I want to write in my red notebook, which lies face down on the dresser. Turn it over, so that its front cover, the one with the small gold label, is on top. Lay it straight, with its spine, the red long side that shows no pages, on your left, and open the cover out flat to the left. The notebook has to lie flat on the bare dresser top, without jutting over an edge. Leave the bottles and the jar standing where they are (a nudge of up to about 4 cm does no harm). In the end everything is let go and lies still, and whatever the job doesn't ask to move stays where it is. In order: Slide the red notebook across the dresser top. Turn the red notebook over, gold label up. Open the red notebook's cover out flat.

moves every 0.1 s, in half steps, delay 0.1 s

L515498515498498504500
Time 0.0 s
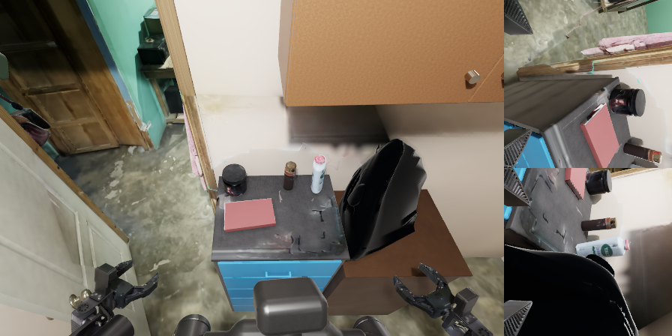C550 R624732331463528589593501538103e592735213 L403729332530557577593501462104e415741234

L531498530495496506500
L563492561489496515500
L549496562495500514500
L528500546497504510500
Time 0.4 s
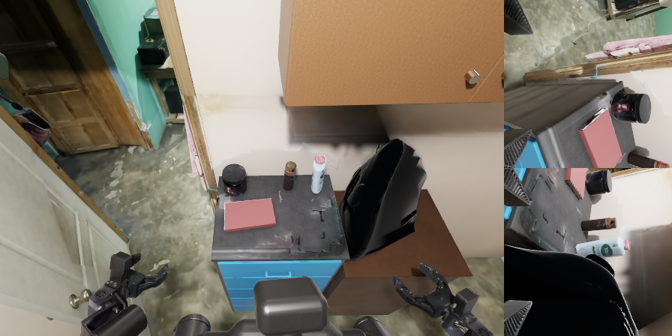C550 R624732331463528589593501538103e592735213 L411729342524562575593507465104e408738239

L542486527495498506500e409384488
L535486515490494505500e408374476
L570474544485488515500e367304515
L609466577482486524500e347236569
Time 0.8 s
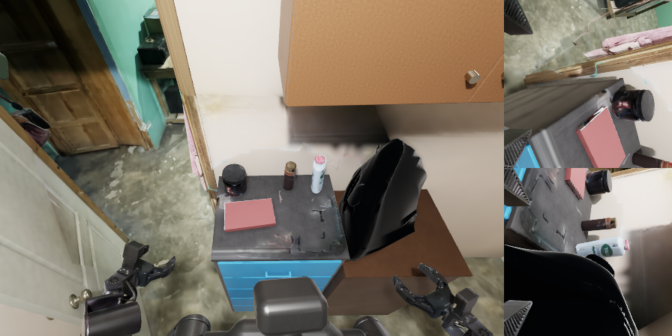C550 R624732331463528589593501538103e592735213 L413732348522565573593509465104e400729242

L647460604476484526500e349196639
L677462624470476527500e371172715
L694488634463466517500e410182766
L708526641455458510500e458208813
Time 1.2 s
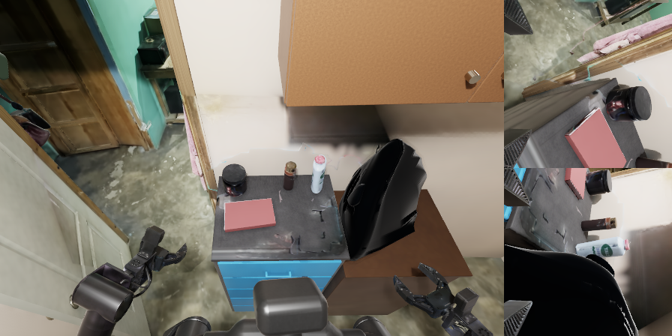C550 R624732331463528589593501538103e592735213 L425725362516564575591521463104e388706253

L712572641448450500500e510252838
L706618633442446497500e563308842
L687650619444450499500e607372818
L667652602454460500500e632436764
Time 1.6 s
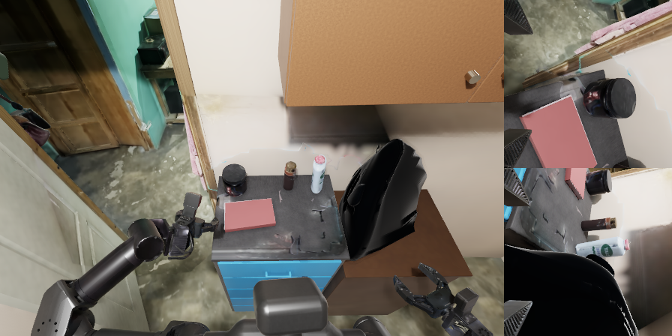C550 R624732331463528589593501538103e592735213 L453731386504577564598509483104e389678288

L646628586468474497500e635482695
L621592576481486494500
L601570580487484493500
L603568580487484493500
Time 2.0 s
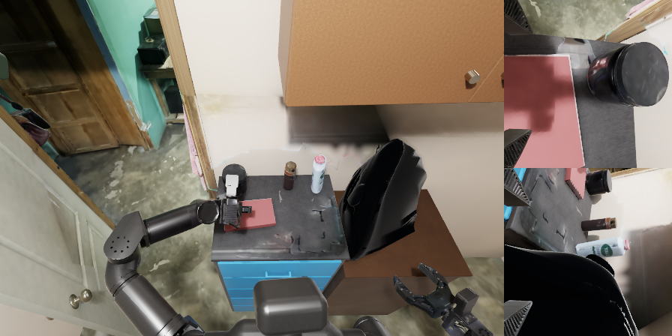C550 R624732331463528589593501538103e592735213 L478751404498586550600503499104e413674323

L593566581487486493500
L579562582490486495500
L551556582492490497500
L531552582494496499500
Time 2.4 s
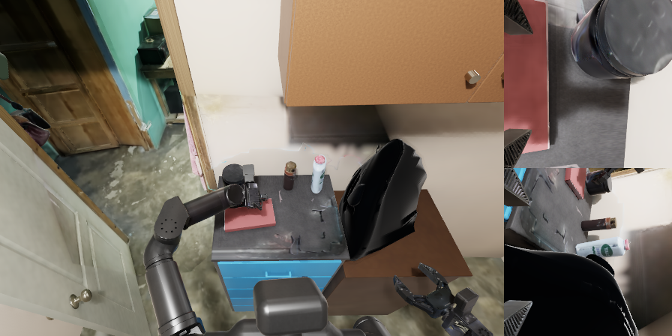C550 R624732331463528589593501538103e592735213 L494762421498590544600498508104e436679336

L509538563
L505526540498496502500
L503516518
L502508504
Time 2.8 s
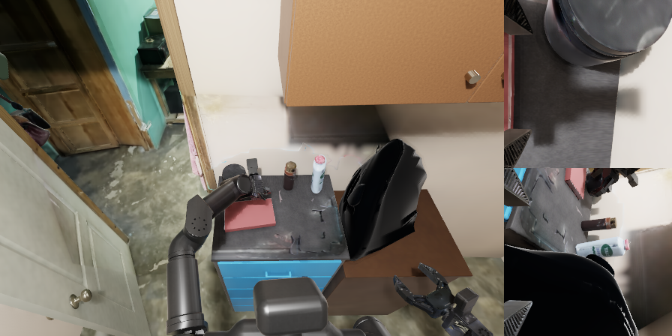C550 R624732331463528589593501538103e592735213 L495767431496591542599499511104e451684339

L502504498
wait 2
L500510502
L499516506
L499532510
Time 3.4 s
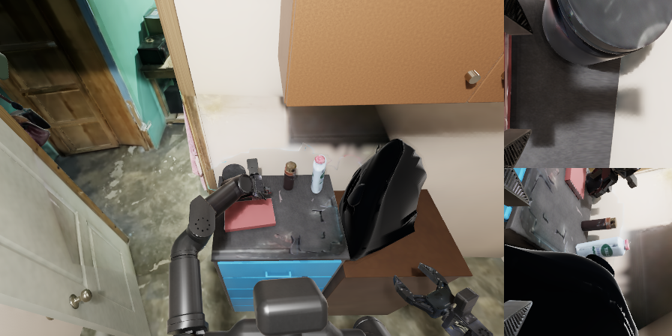C550 R624732331463528589593501538103e592735213 L495769432496591542599499511104e453686339

L499544514
L499546506
L500538500
L501522486494500500500
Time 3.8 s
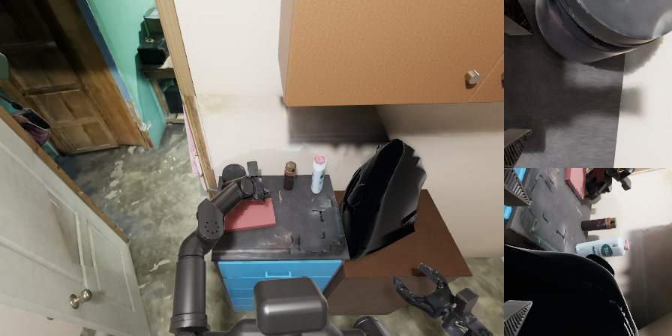C550 R624732331463528589593501538103e592735213 L495777433496591542599499510104e457690339

L502510472490500499500e490510499
L504502457486500499500
L505506443480500496500
L507506435480500496500
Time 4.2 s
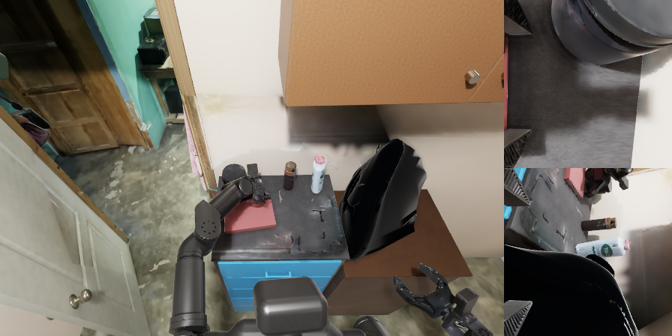C550 R624732331463528589593501538103e592735213 L495778426497594533599500511104e454691339

L502504434482496498500
L498502432488492499500
L498502432494490499500
L498502428496490498500e420516485
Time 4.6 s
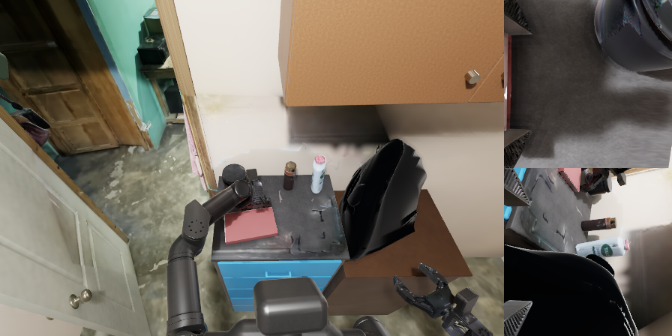C550 R624732331463528589593501538103e592735213 L495778413496597525598500517104e445691338

L498500426498488498500e428520482
L500504424498488496500
L500504424498490498500
L502504428498490500500
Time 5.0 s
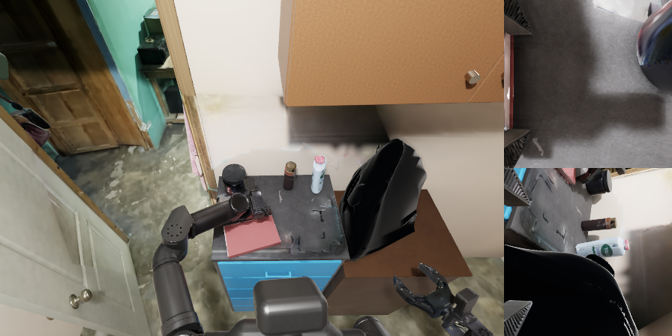C550 R624732331463528589593501538103e592735213 L494777400494597525596499527104e432693334

L504504427498492500500
L505504443498496498500
L505504459e490488497
L499498486e498480502
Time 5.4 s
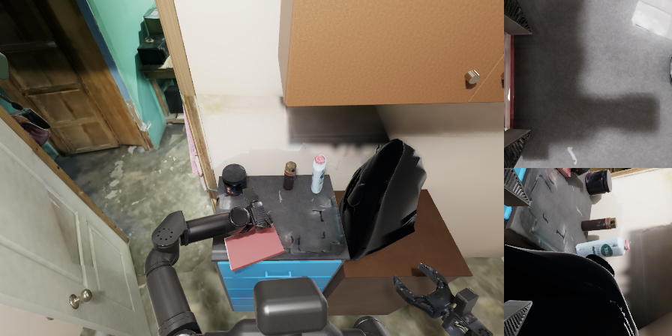C550 R624732331463528589593501538103e592735213 L495777389494597524595498532104e427693332

L496490502
L492464503504502500500
L489440493510504499500
L478436458526510494483
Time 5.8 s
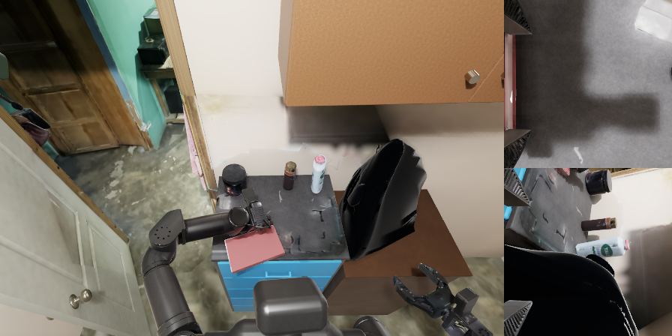C550 R624732331463528589593501538103e592735213 L494771388494596526596498529104e421690329

L471444422537514489483
L465466389538506477472e382498411
L464478383537498467480e387518395
L459486375533486457475
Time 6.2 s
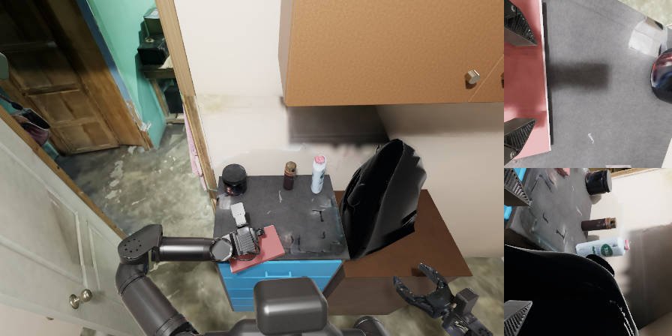C550 R624732331463528589593501538103e592735213 L489761371510583555595475520077e403692315

L461492373526476446483
L461506371515466439485
L459514375507460435491
L466526382501460436495
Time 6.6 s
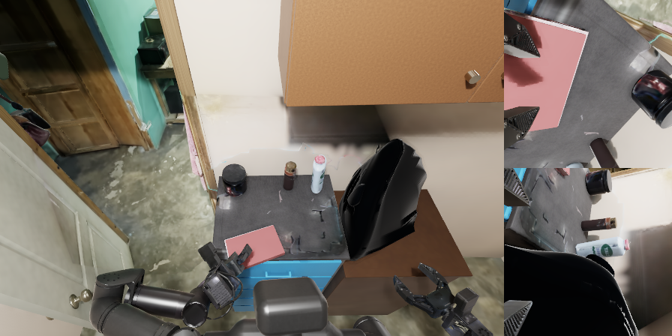C550 R624732331463528589593501538103e592735213 L482754351528558576567431527057e391706293

L471532394499460436500
L487552419499468440500
L497570442500474446500
L503560466501482466500e513550435
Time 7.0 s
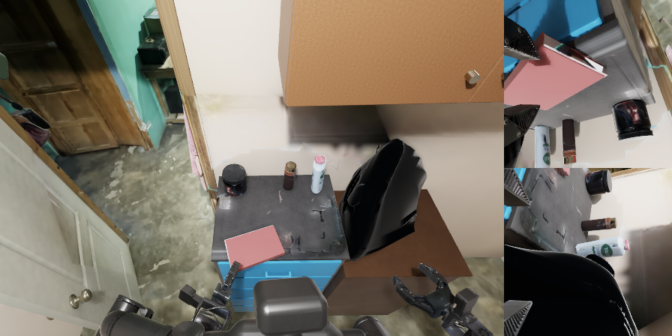C550 R624732331463528589593501538103e592735213 L478759337531541586524409535056e393721282

L496546480502484474500e503528442
L497530486499492486500
L496506494
hold
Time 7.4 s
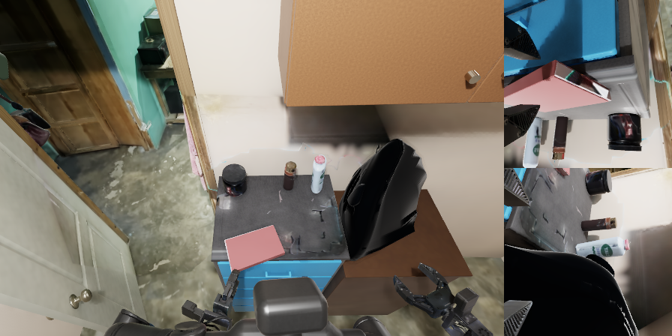C550 R624732331463528589593501538103e592735213 L478765335530537588511407535056e394726275

hold
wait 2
L505508508514500497500
L507516513525500492500
L512526521537500487500
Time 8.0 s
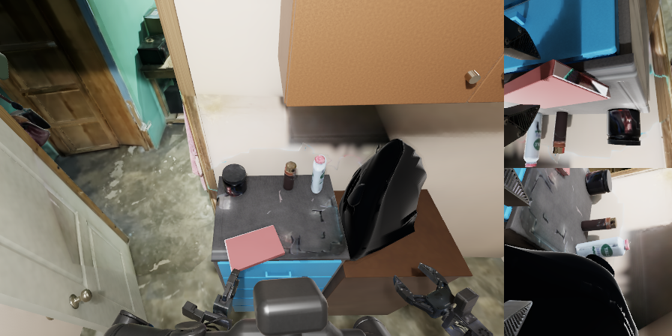C550 R624732331463528589593501538103e592735213 L479767336531527591509404526056e395727273

L510532527545498484500e519534462
L509528535531498491495e523534482
L509520537514498497495
L514500543510500497493
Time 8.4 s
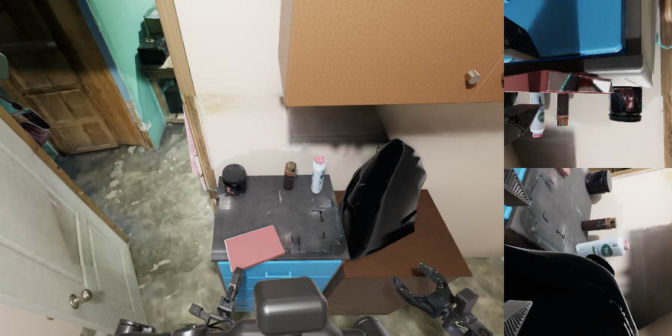C550 R624732331463528589593501538103e592735213 L481772343532504595501400503052e397732271

L514498545508500497500
L513498539
L511496531
L505498518502500500460
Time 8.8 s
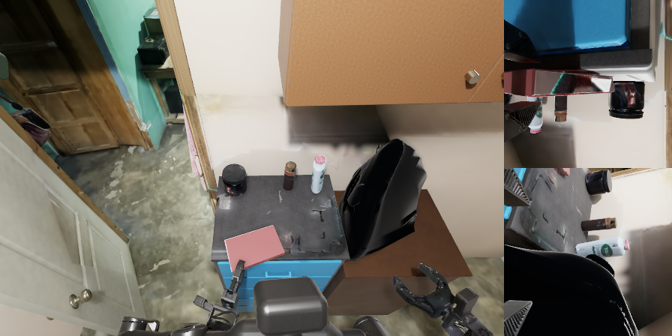C550 R624732331463528589593501538103e592735213 L484772350532500595500400500048e400734273

L503498508502500500460
L502500502502500500463
L502500500500500500474
L502500500500500500474
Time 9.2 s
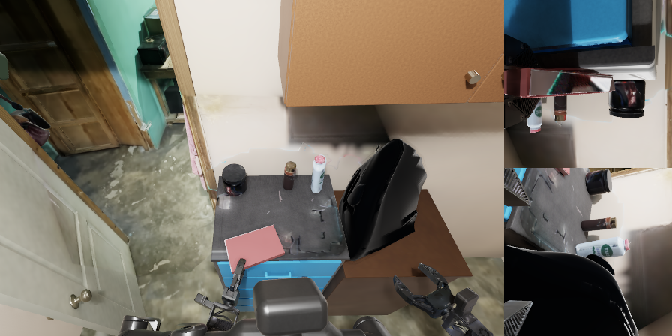C550 R624732331463528589593501538103e592735213 L484771351532499595500400499027e400735274

L502500500500500500474
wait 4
L500490500
L500480500
L502448504497500512490
L505420510496502524490
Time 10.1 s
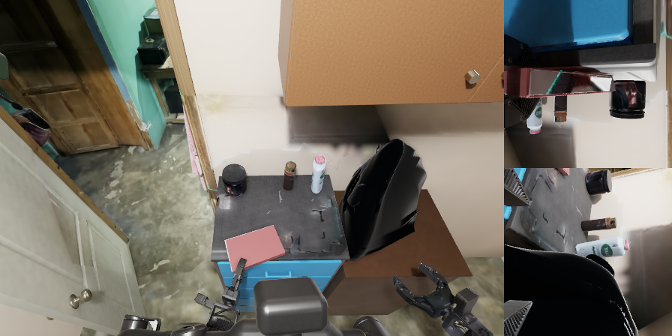C550 R624732331463528589593501538103e592735213 L484769350532504595505400503027e400733277

L509394517493506541490
L516376525491510557490e480454548
L518358527486518575490e452418528
L508340525482522598490e436380529
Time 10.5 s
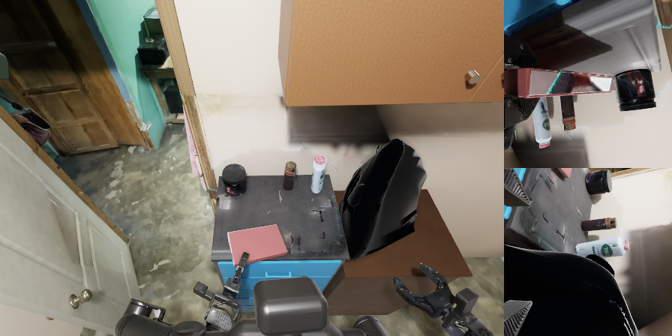C550 R624732331463528589593501538103e592735213 L489758352537520591525404511027e398726286

L494326529488530615490e424336530
L483320532492538625490e429308534
L472332528500546622490e437298515
L468352527507552608490e456316506
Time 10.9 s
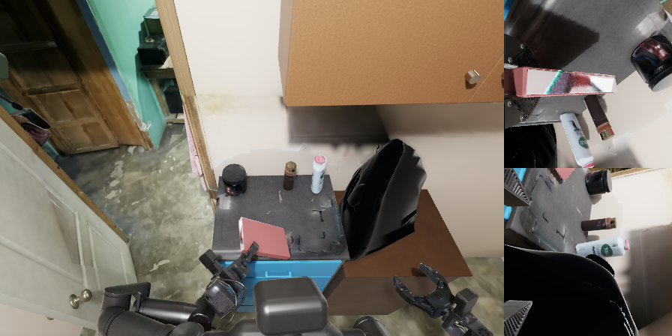C550 R624732331463528589593501538103e592735213 L495740356539551576573432508028e391707291

L478378526511558589490e476354500
L490396529514562577490e497386516
L499414534518564567490e510414529
L505430540521566556474e522430544
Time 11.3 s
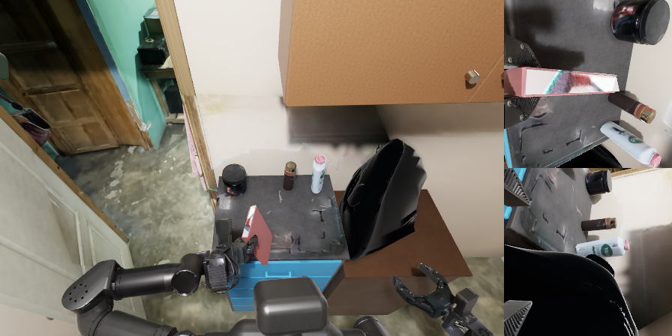C550 R624732331463528589593501538103e592735213 L493729358536570562593479471027e388686295

L515444539524566546474
L515460537525560538474
L517476533529558534490
L516482529531558530490
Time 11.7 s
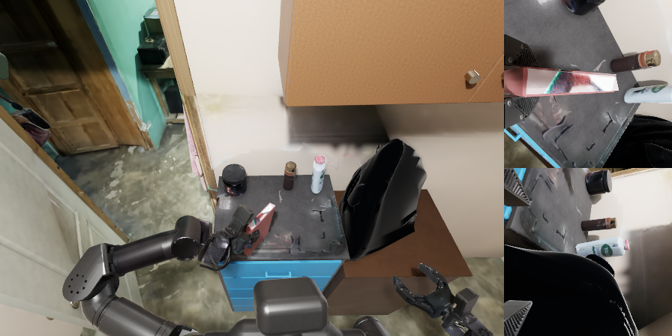C550 R624732331463528589593501538103e592735213 L496724363542573555569514429027e392677302

L518492525534558527490
L518500523538558525490
L516510519538550517490
L511512507527534510490
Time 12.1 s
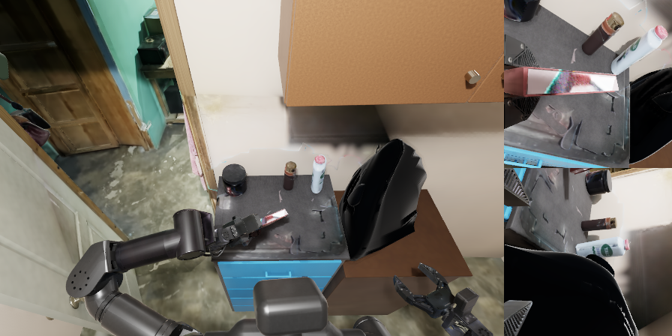C550 R624732331463528589593501538103e592735213 L499725368551567554530545416027e393678303

L511522507531538511490
L517538513547550514490
L515556515559556515490
L515584509568558516490e478554452
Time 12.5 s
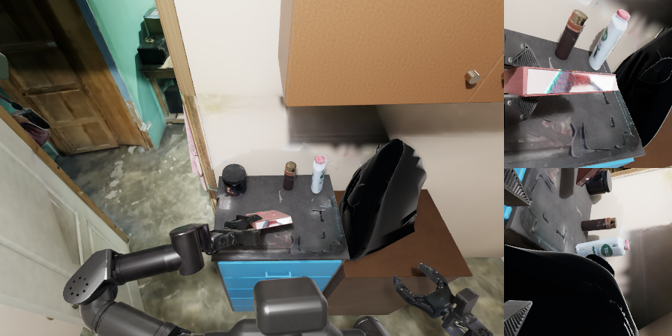C550 R624732331463528589593501538103e592735213 L502729372561556556504568427027e389685298

L515604507574558516490e488554471
L512630503580552517490e502556496
L514646499584548517490e518560525
L517644493571538514490e530558542
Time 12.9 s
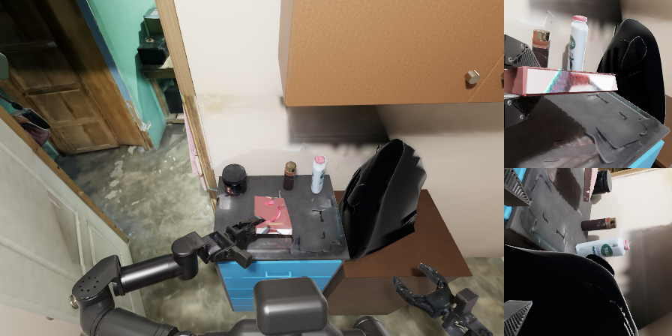C550 R624732331463528589593501538103e592735213 L504744378574532559481594472027e389693296

L519630490557528509490e536558549
L513582491524512504490
L508532499508504499490
L506500501
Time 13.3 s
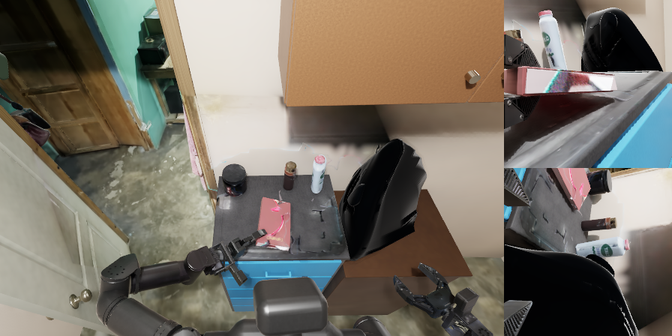C550 R624732331463528589593501538103e592735213 L506763377580522556474597499027e393701302

L504492502
L504488502
L504488502
L504488502
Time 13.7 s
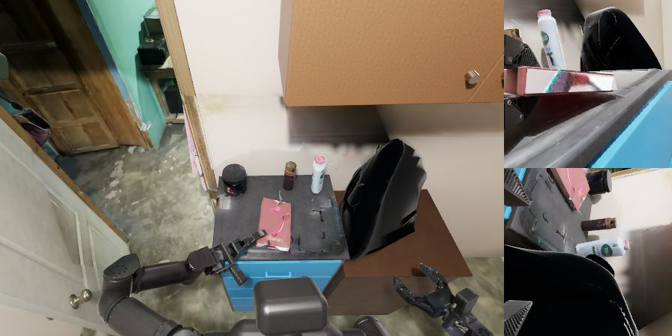C550 R624732331463528589593501538103e592735213 L506763377580521556474597500027e394702303

L502490502
L502492502
L500494502
L500496502
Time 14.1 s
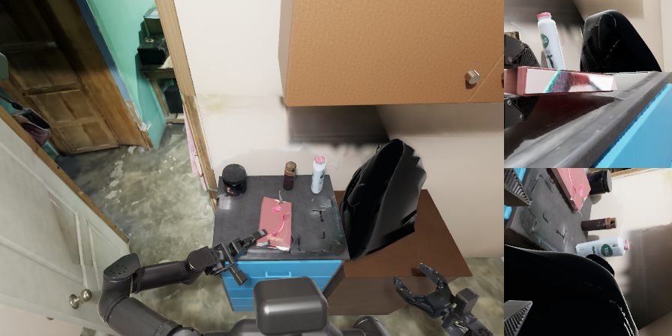C550 R624732331463528589593501538103e592735213 L507762377580520556475597501027e394702303

hold
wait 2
L498506498500494500490
L496516496502488500490
L497524490500492500490
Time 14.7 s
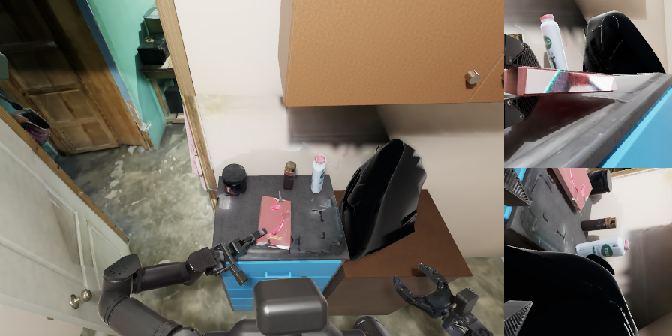C550 R624732331463528589593501538103e593735213 L506762378578519560475597501027e394702302

Re507482487 L501526488
Re507482487 L501514492500500500514
R500506498 L500508498500498502512
L500506498498500502510
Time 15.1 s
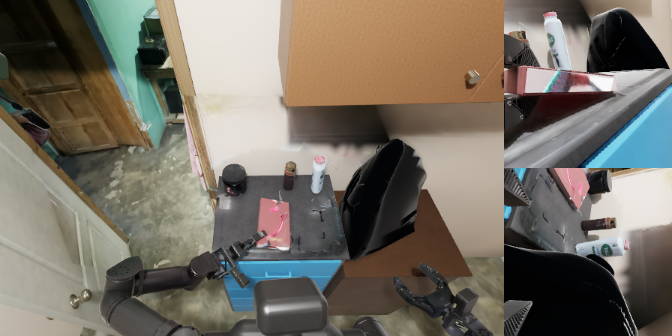C550 R624732331463528589593501538103e593733212 L506764377577518561476597502035e394704302

L500510496
L498510498
L498510498
L498510498
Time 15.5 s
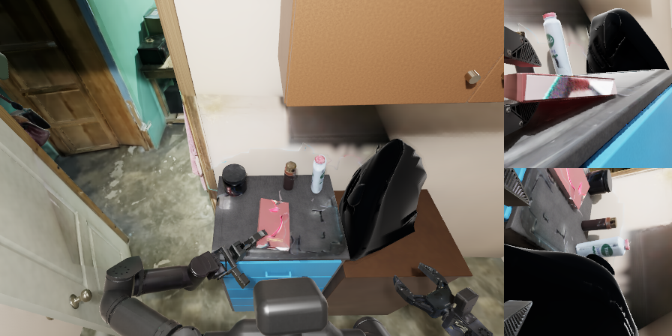C550 R624732331464528589593501538103e593733212 L506764377577519561475597501039e394704302

R480502506503492494500 L500510500492498503500
R463506509507486487500 L502510502484496505500
R423512520512470475491 L510502505475496508511
R394516529517458462491e518492500 L511502509465496513511
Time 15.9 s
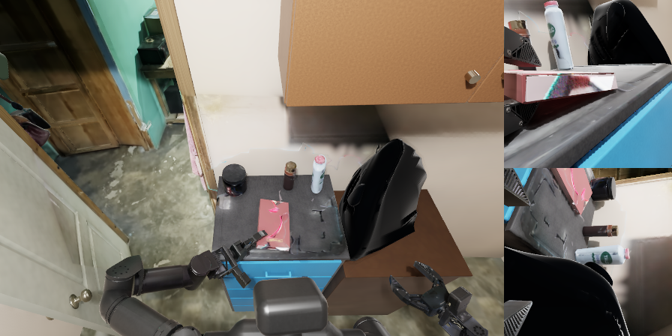C550 R617734333457528586587489548102e594733212 L506767377574530560471595488041e394703303

R375516537521452460486e535490507 L500498500473496510511
R372524533519452458490 L489496491483498507506
R370522533519450458487 L474498480490498505500
R370514535521450460491 L464494477
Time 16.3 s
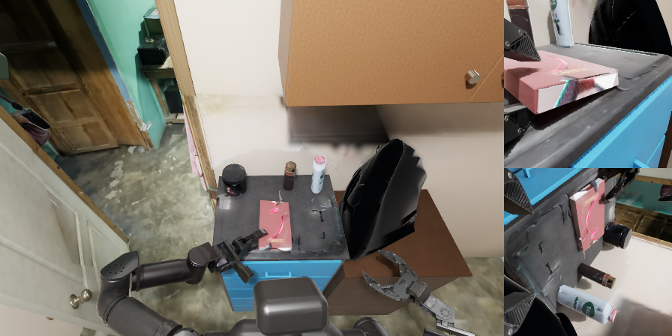C550 R592738341439534572558457569087e601734217 L505767376571543556466590474052e393699301

R382518548525454460487e566512565 L459500469
R393522559529458461491e567514581 L459500469
R414534577535466465486 L455500468
R430538596541472466490 L453500466
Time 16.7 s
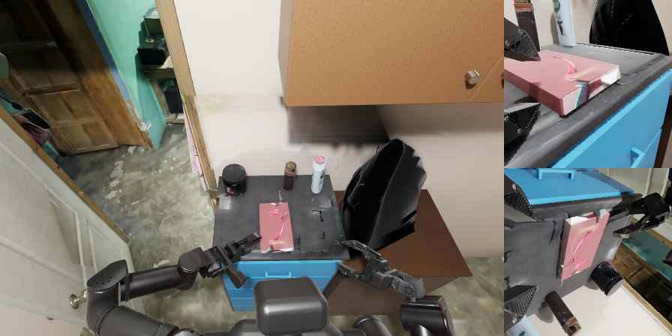C550 R571744353431539561520430568073e612737232 L497766369571543556466590474052e388697291

R436542604544474468485 L439486461498498498505
R439538605544474468490 L426474456496496498505
R443540605542476470487 L398460460494488497517
R442536603542476470491 L386452459494484495515
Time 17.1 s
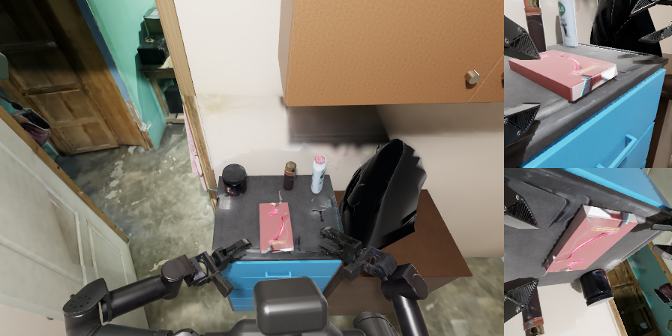C550 R559754374430537561490411544058e617742255 L484761360571543556469590471059e383693273

R447534585530482477491 L375448464492480495525
R452526570521486484495 L372446462491480493518
R454524554513490489500 L373446466493480493526
R458522546507494493500 L375452466492480495518
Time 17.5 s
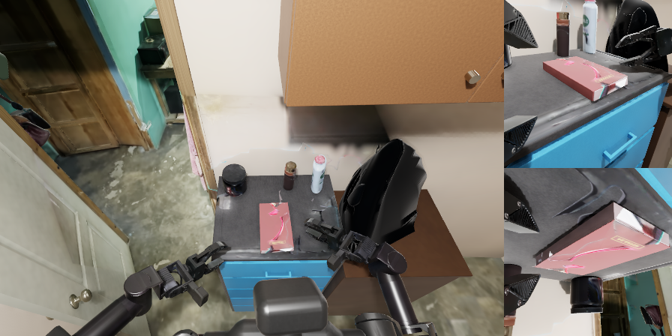C550 R550763388429538559473407527051e615744272 L460749352567542561478590462086e383689246

R468516531504496496500 L405464474494486497517
R478510522504496498500 L432478482496490498510e520500448
R489500513 L467492489496494500505e512506473
R496498504 L486498499
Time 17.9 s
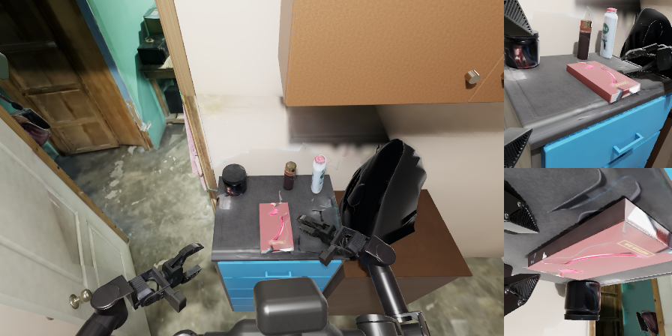C550 R545766393428538558471407524050e613745279 L446744348563543564482589458103e387687233

hold
hold
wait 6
R488500503
R474500504500496500500
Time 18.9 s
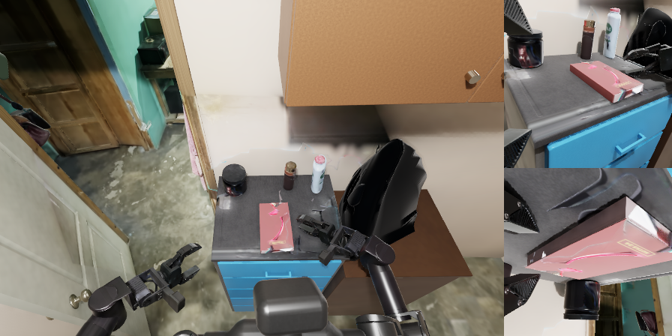C550 R545765393428538559471407524050e612745280 L446744348563543564482589457103e388687232

R466500501500492500500
R468500503500494500500
R472502502
R476502500
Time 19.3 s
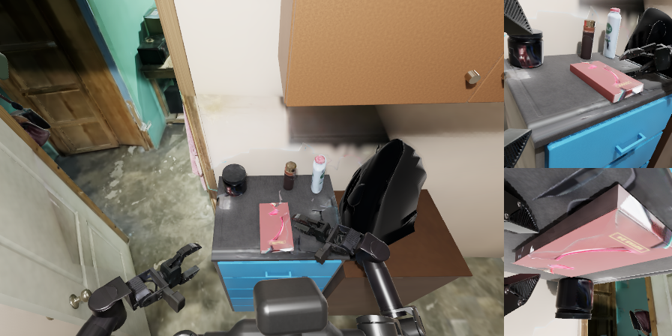C550 R539765394426537556470407523050e610746282 L446744348563543564482589457103e388687232

R478502498
R478500496
R486498497
R492496497
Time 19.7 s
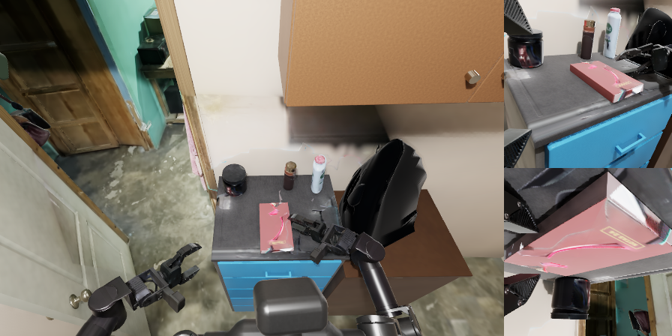C550 R535765394426537556470407523050e608747282 L446744348563543564482589457103e388687232

R492490497
R492486497
R492480497
R492474497
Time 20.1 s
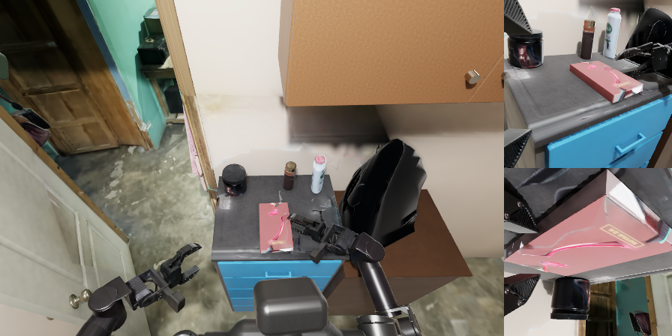C550 R535764394427538556469408523050e608747283 L446744348563543564482589457103e388687232

R488470499
R484468499
R486472497
R488478497
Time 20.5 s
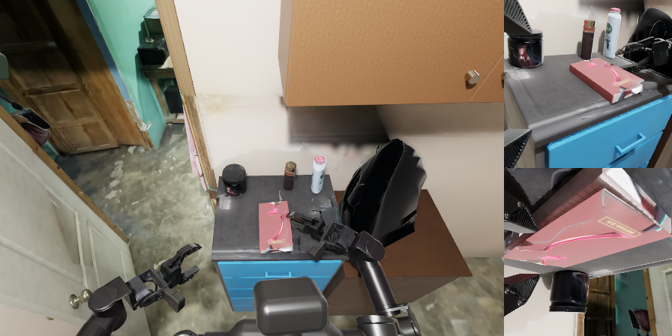C550 R533759393426538556470407523050e607747283 L446744348563543564482589457103e388687232

R478472498
R466460497
R443446495
R429438494
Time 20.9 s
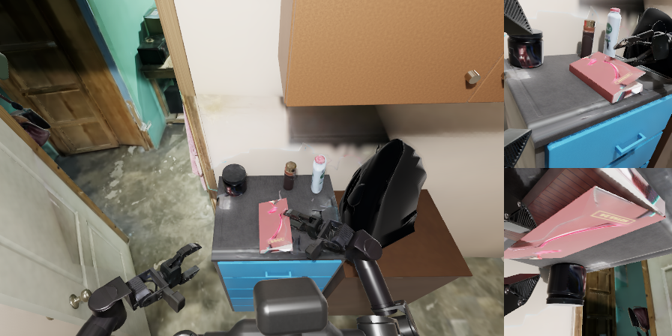C550 R527752393427539556469408524050e604748285 L446744348563543564482589457103e388687232

R421432493
R423432492
R419442493
R413452493
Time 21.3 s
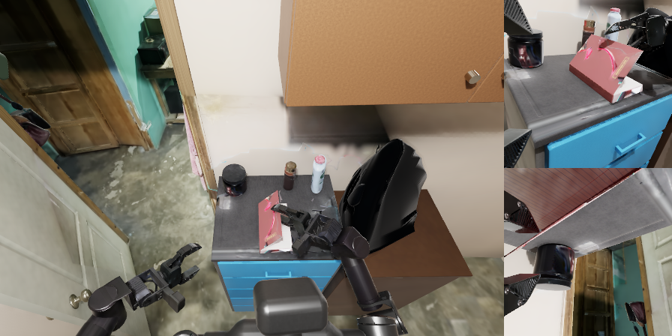C550 R512740393427538556470408523050e595750290 L446744348563543564482589457103e388687232

R405470492
R401482490e460498531
R399504488e470496527
R401520488
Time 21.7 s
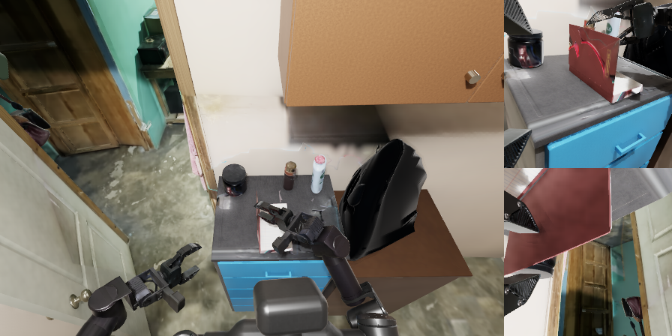C550 R494737392427537557471407523050e586752295 L446744348563543564482589457103e388687232

R409544490
R417556491
R433572492e493496509
R443580491e507494511
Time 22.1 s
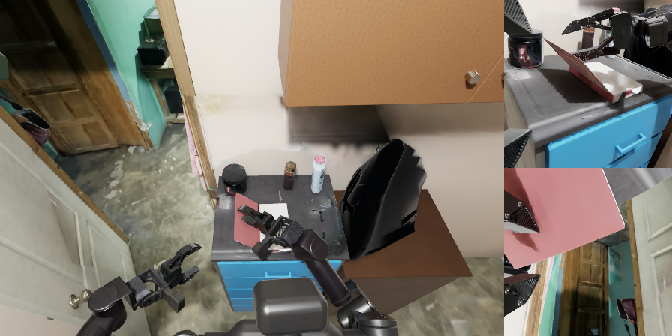C550 R477746392426536557472407522050e580752297 L446744348563543564482589457103e388687232

R467576493
R479560494
R490540497
R493528493e515492511
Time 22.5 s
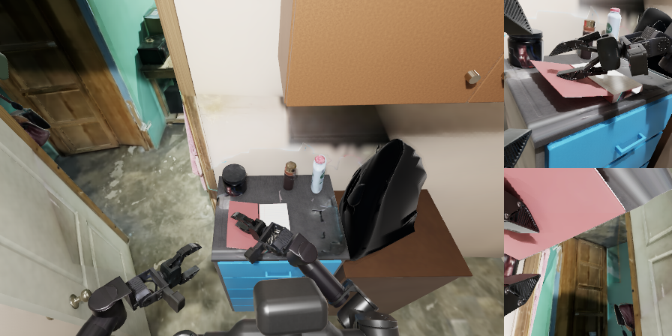C550 R472758391426537556470407522050e581752298 L446744348563543564482589457103e388687232

R498514494e517492513
R500508498
hold
hold
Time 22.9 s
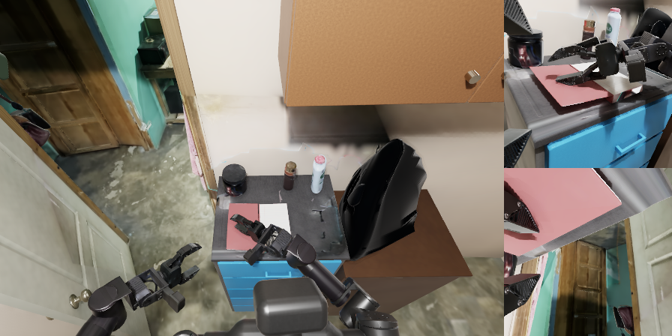C550 R472759391426537556470407522050e582751298 L446744348563543564482589457103e388687232

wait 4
R506490496
R509480491
R521454484
R530440477e536490503
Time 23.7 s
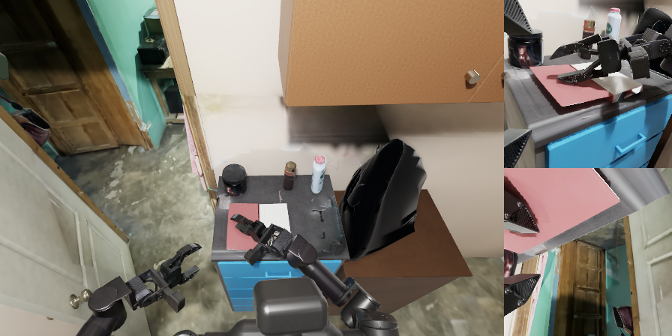C550 R474755389426538555470408523050e585750298 L446744348563543564482589457103e388687232

R549440464500500500507e555492487
R564450449502498498507
R581466435500500500516
R590480426500502502513
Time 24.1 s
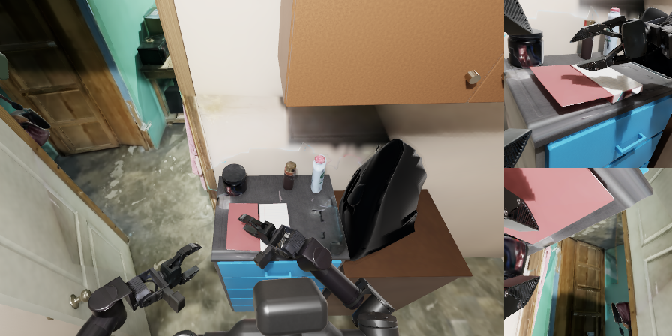C550 R486745379426538555469408523059e597748292 L446744348563543564482589457103e388687232

R594486422500500500520
R594488420500500500514
R596484422500500500520
R596488420498500498514
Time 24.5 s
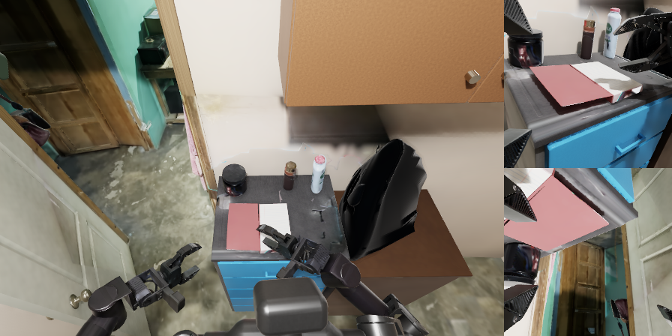C550 R505741364425537555471407523080e615742276 L446744348563543564482589457103e388687232

R592488424500502498519e588426400
R586490427500500498513e578412395
R563498443498500496512
R545504462498502496507
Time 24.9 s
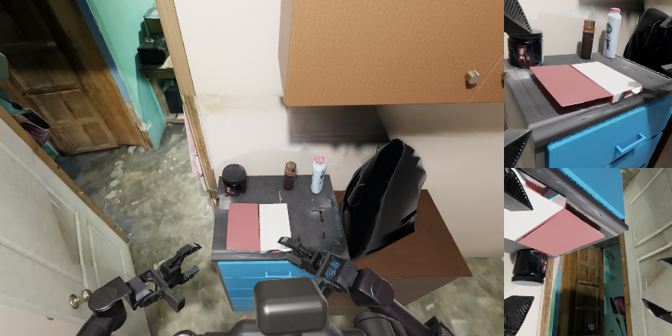C550 R522738351426537556470407522099e630729259 L446744348563543564482589457103e388687232

R520502478
R507504491
hold
hold
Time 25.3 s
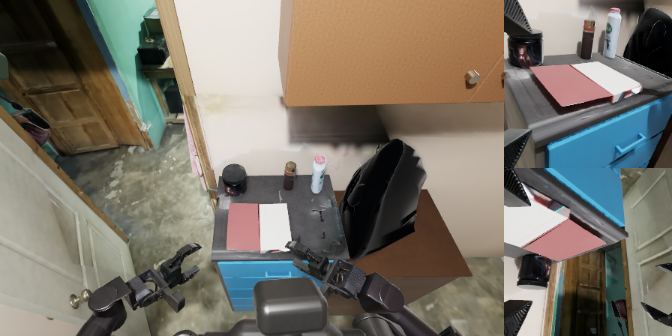C550 R524738348426538556470407523102e633724254 L446744348563543564482589457103e388687232

hold
hold
hold
hold
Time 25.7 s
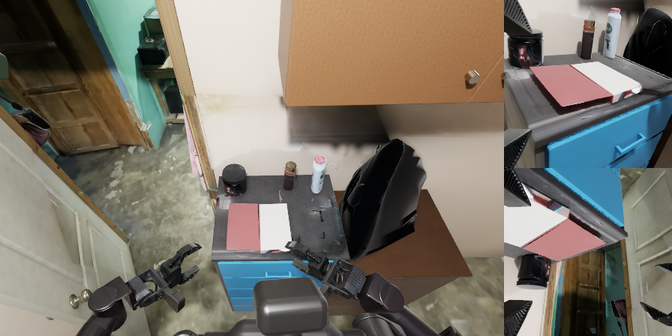C550 R524738348426538556470407523102e633724254 L446744348563543564482589457103e388687232

hold
hold
hold
hold
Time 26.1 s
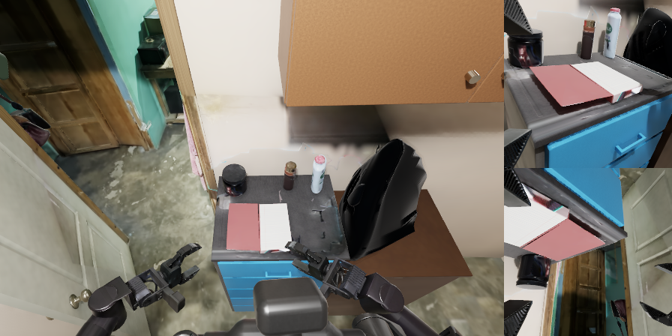C550 R524738348426538556470407523102e633724254 L446744348563543564482589457103e388687232

hold
hold
hold
hold
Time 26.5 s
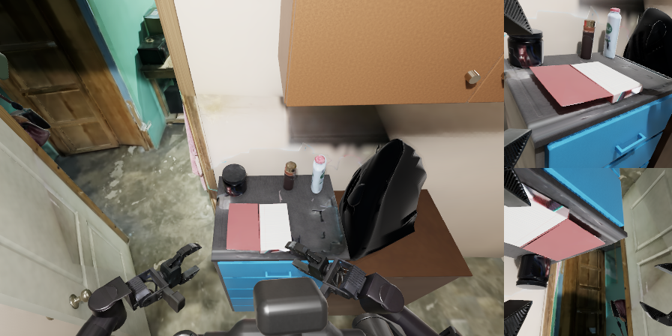C550 R524738348426538556470407523102e633724254 L446744348563543564482589457103e388687232

done
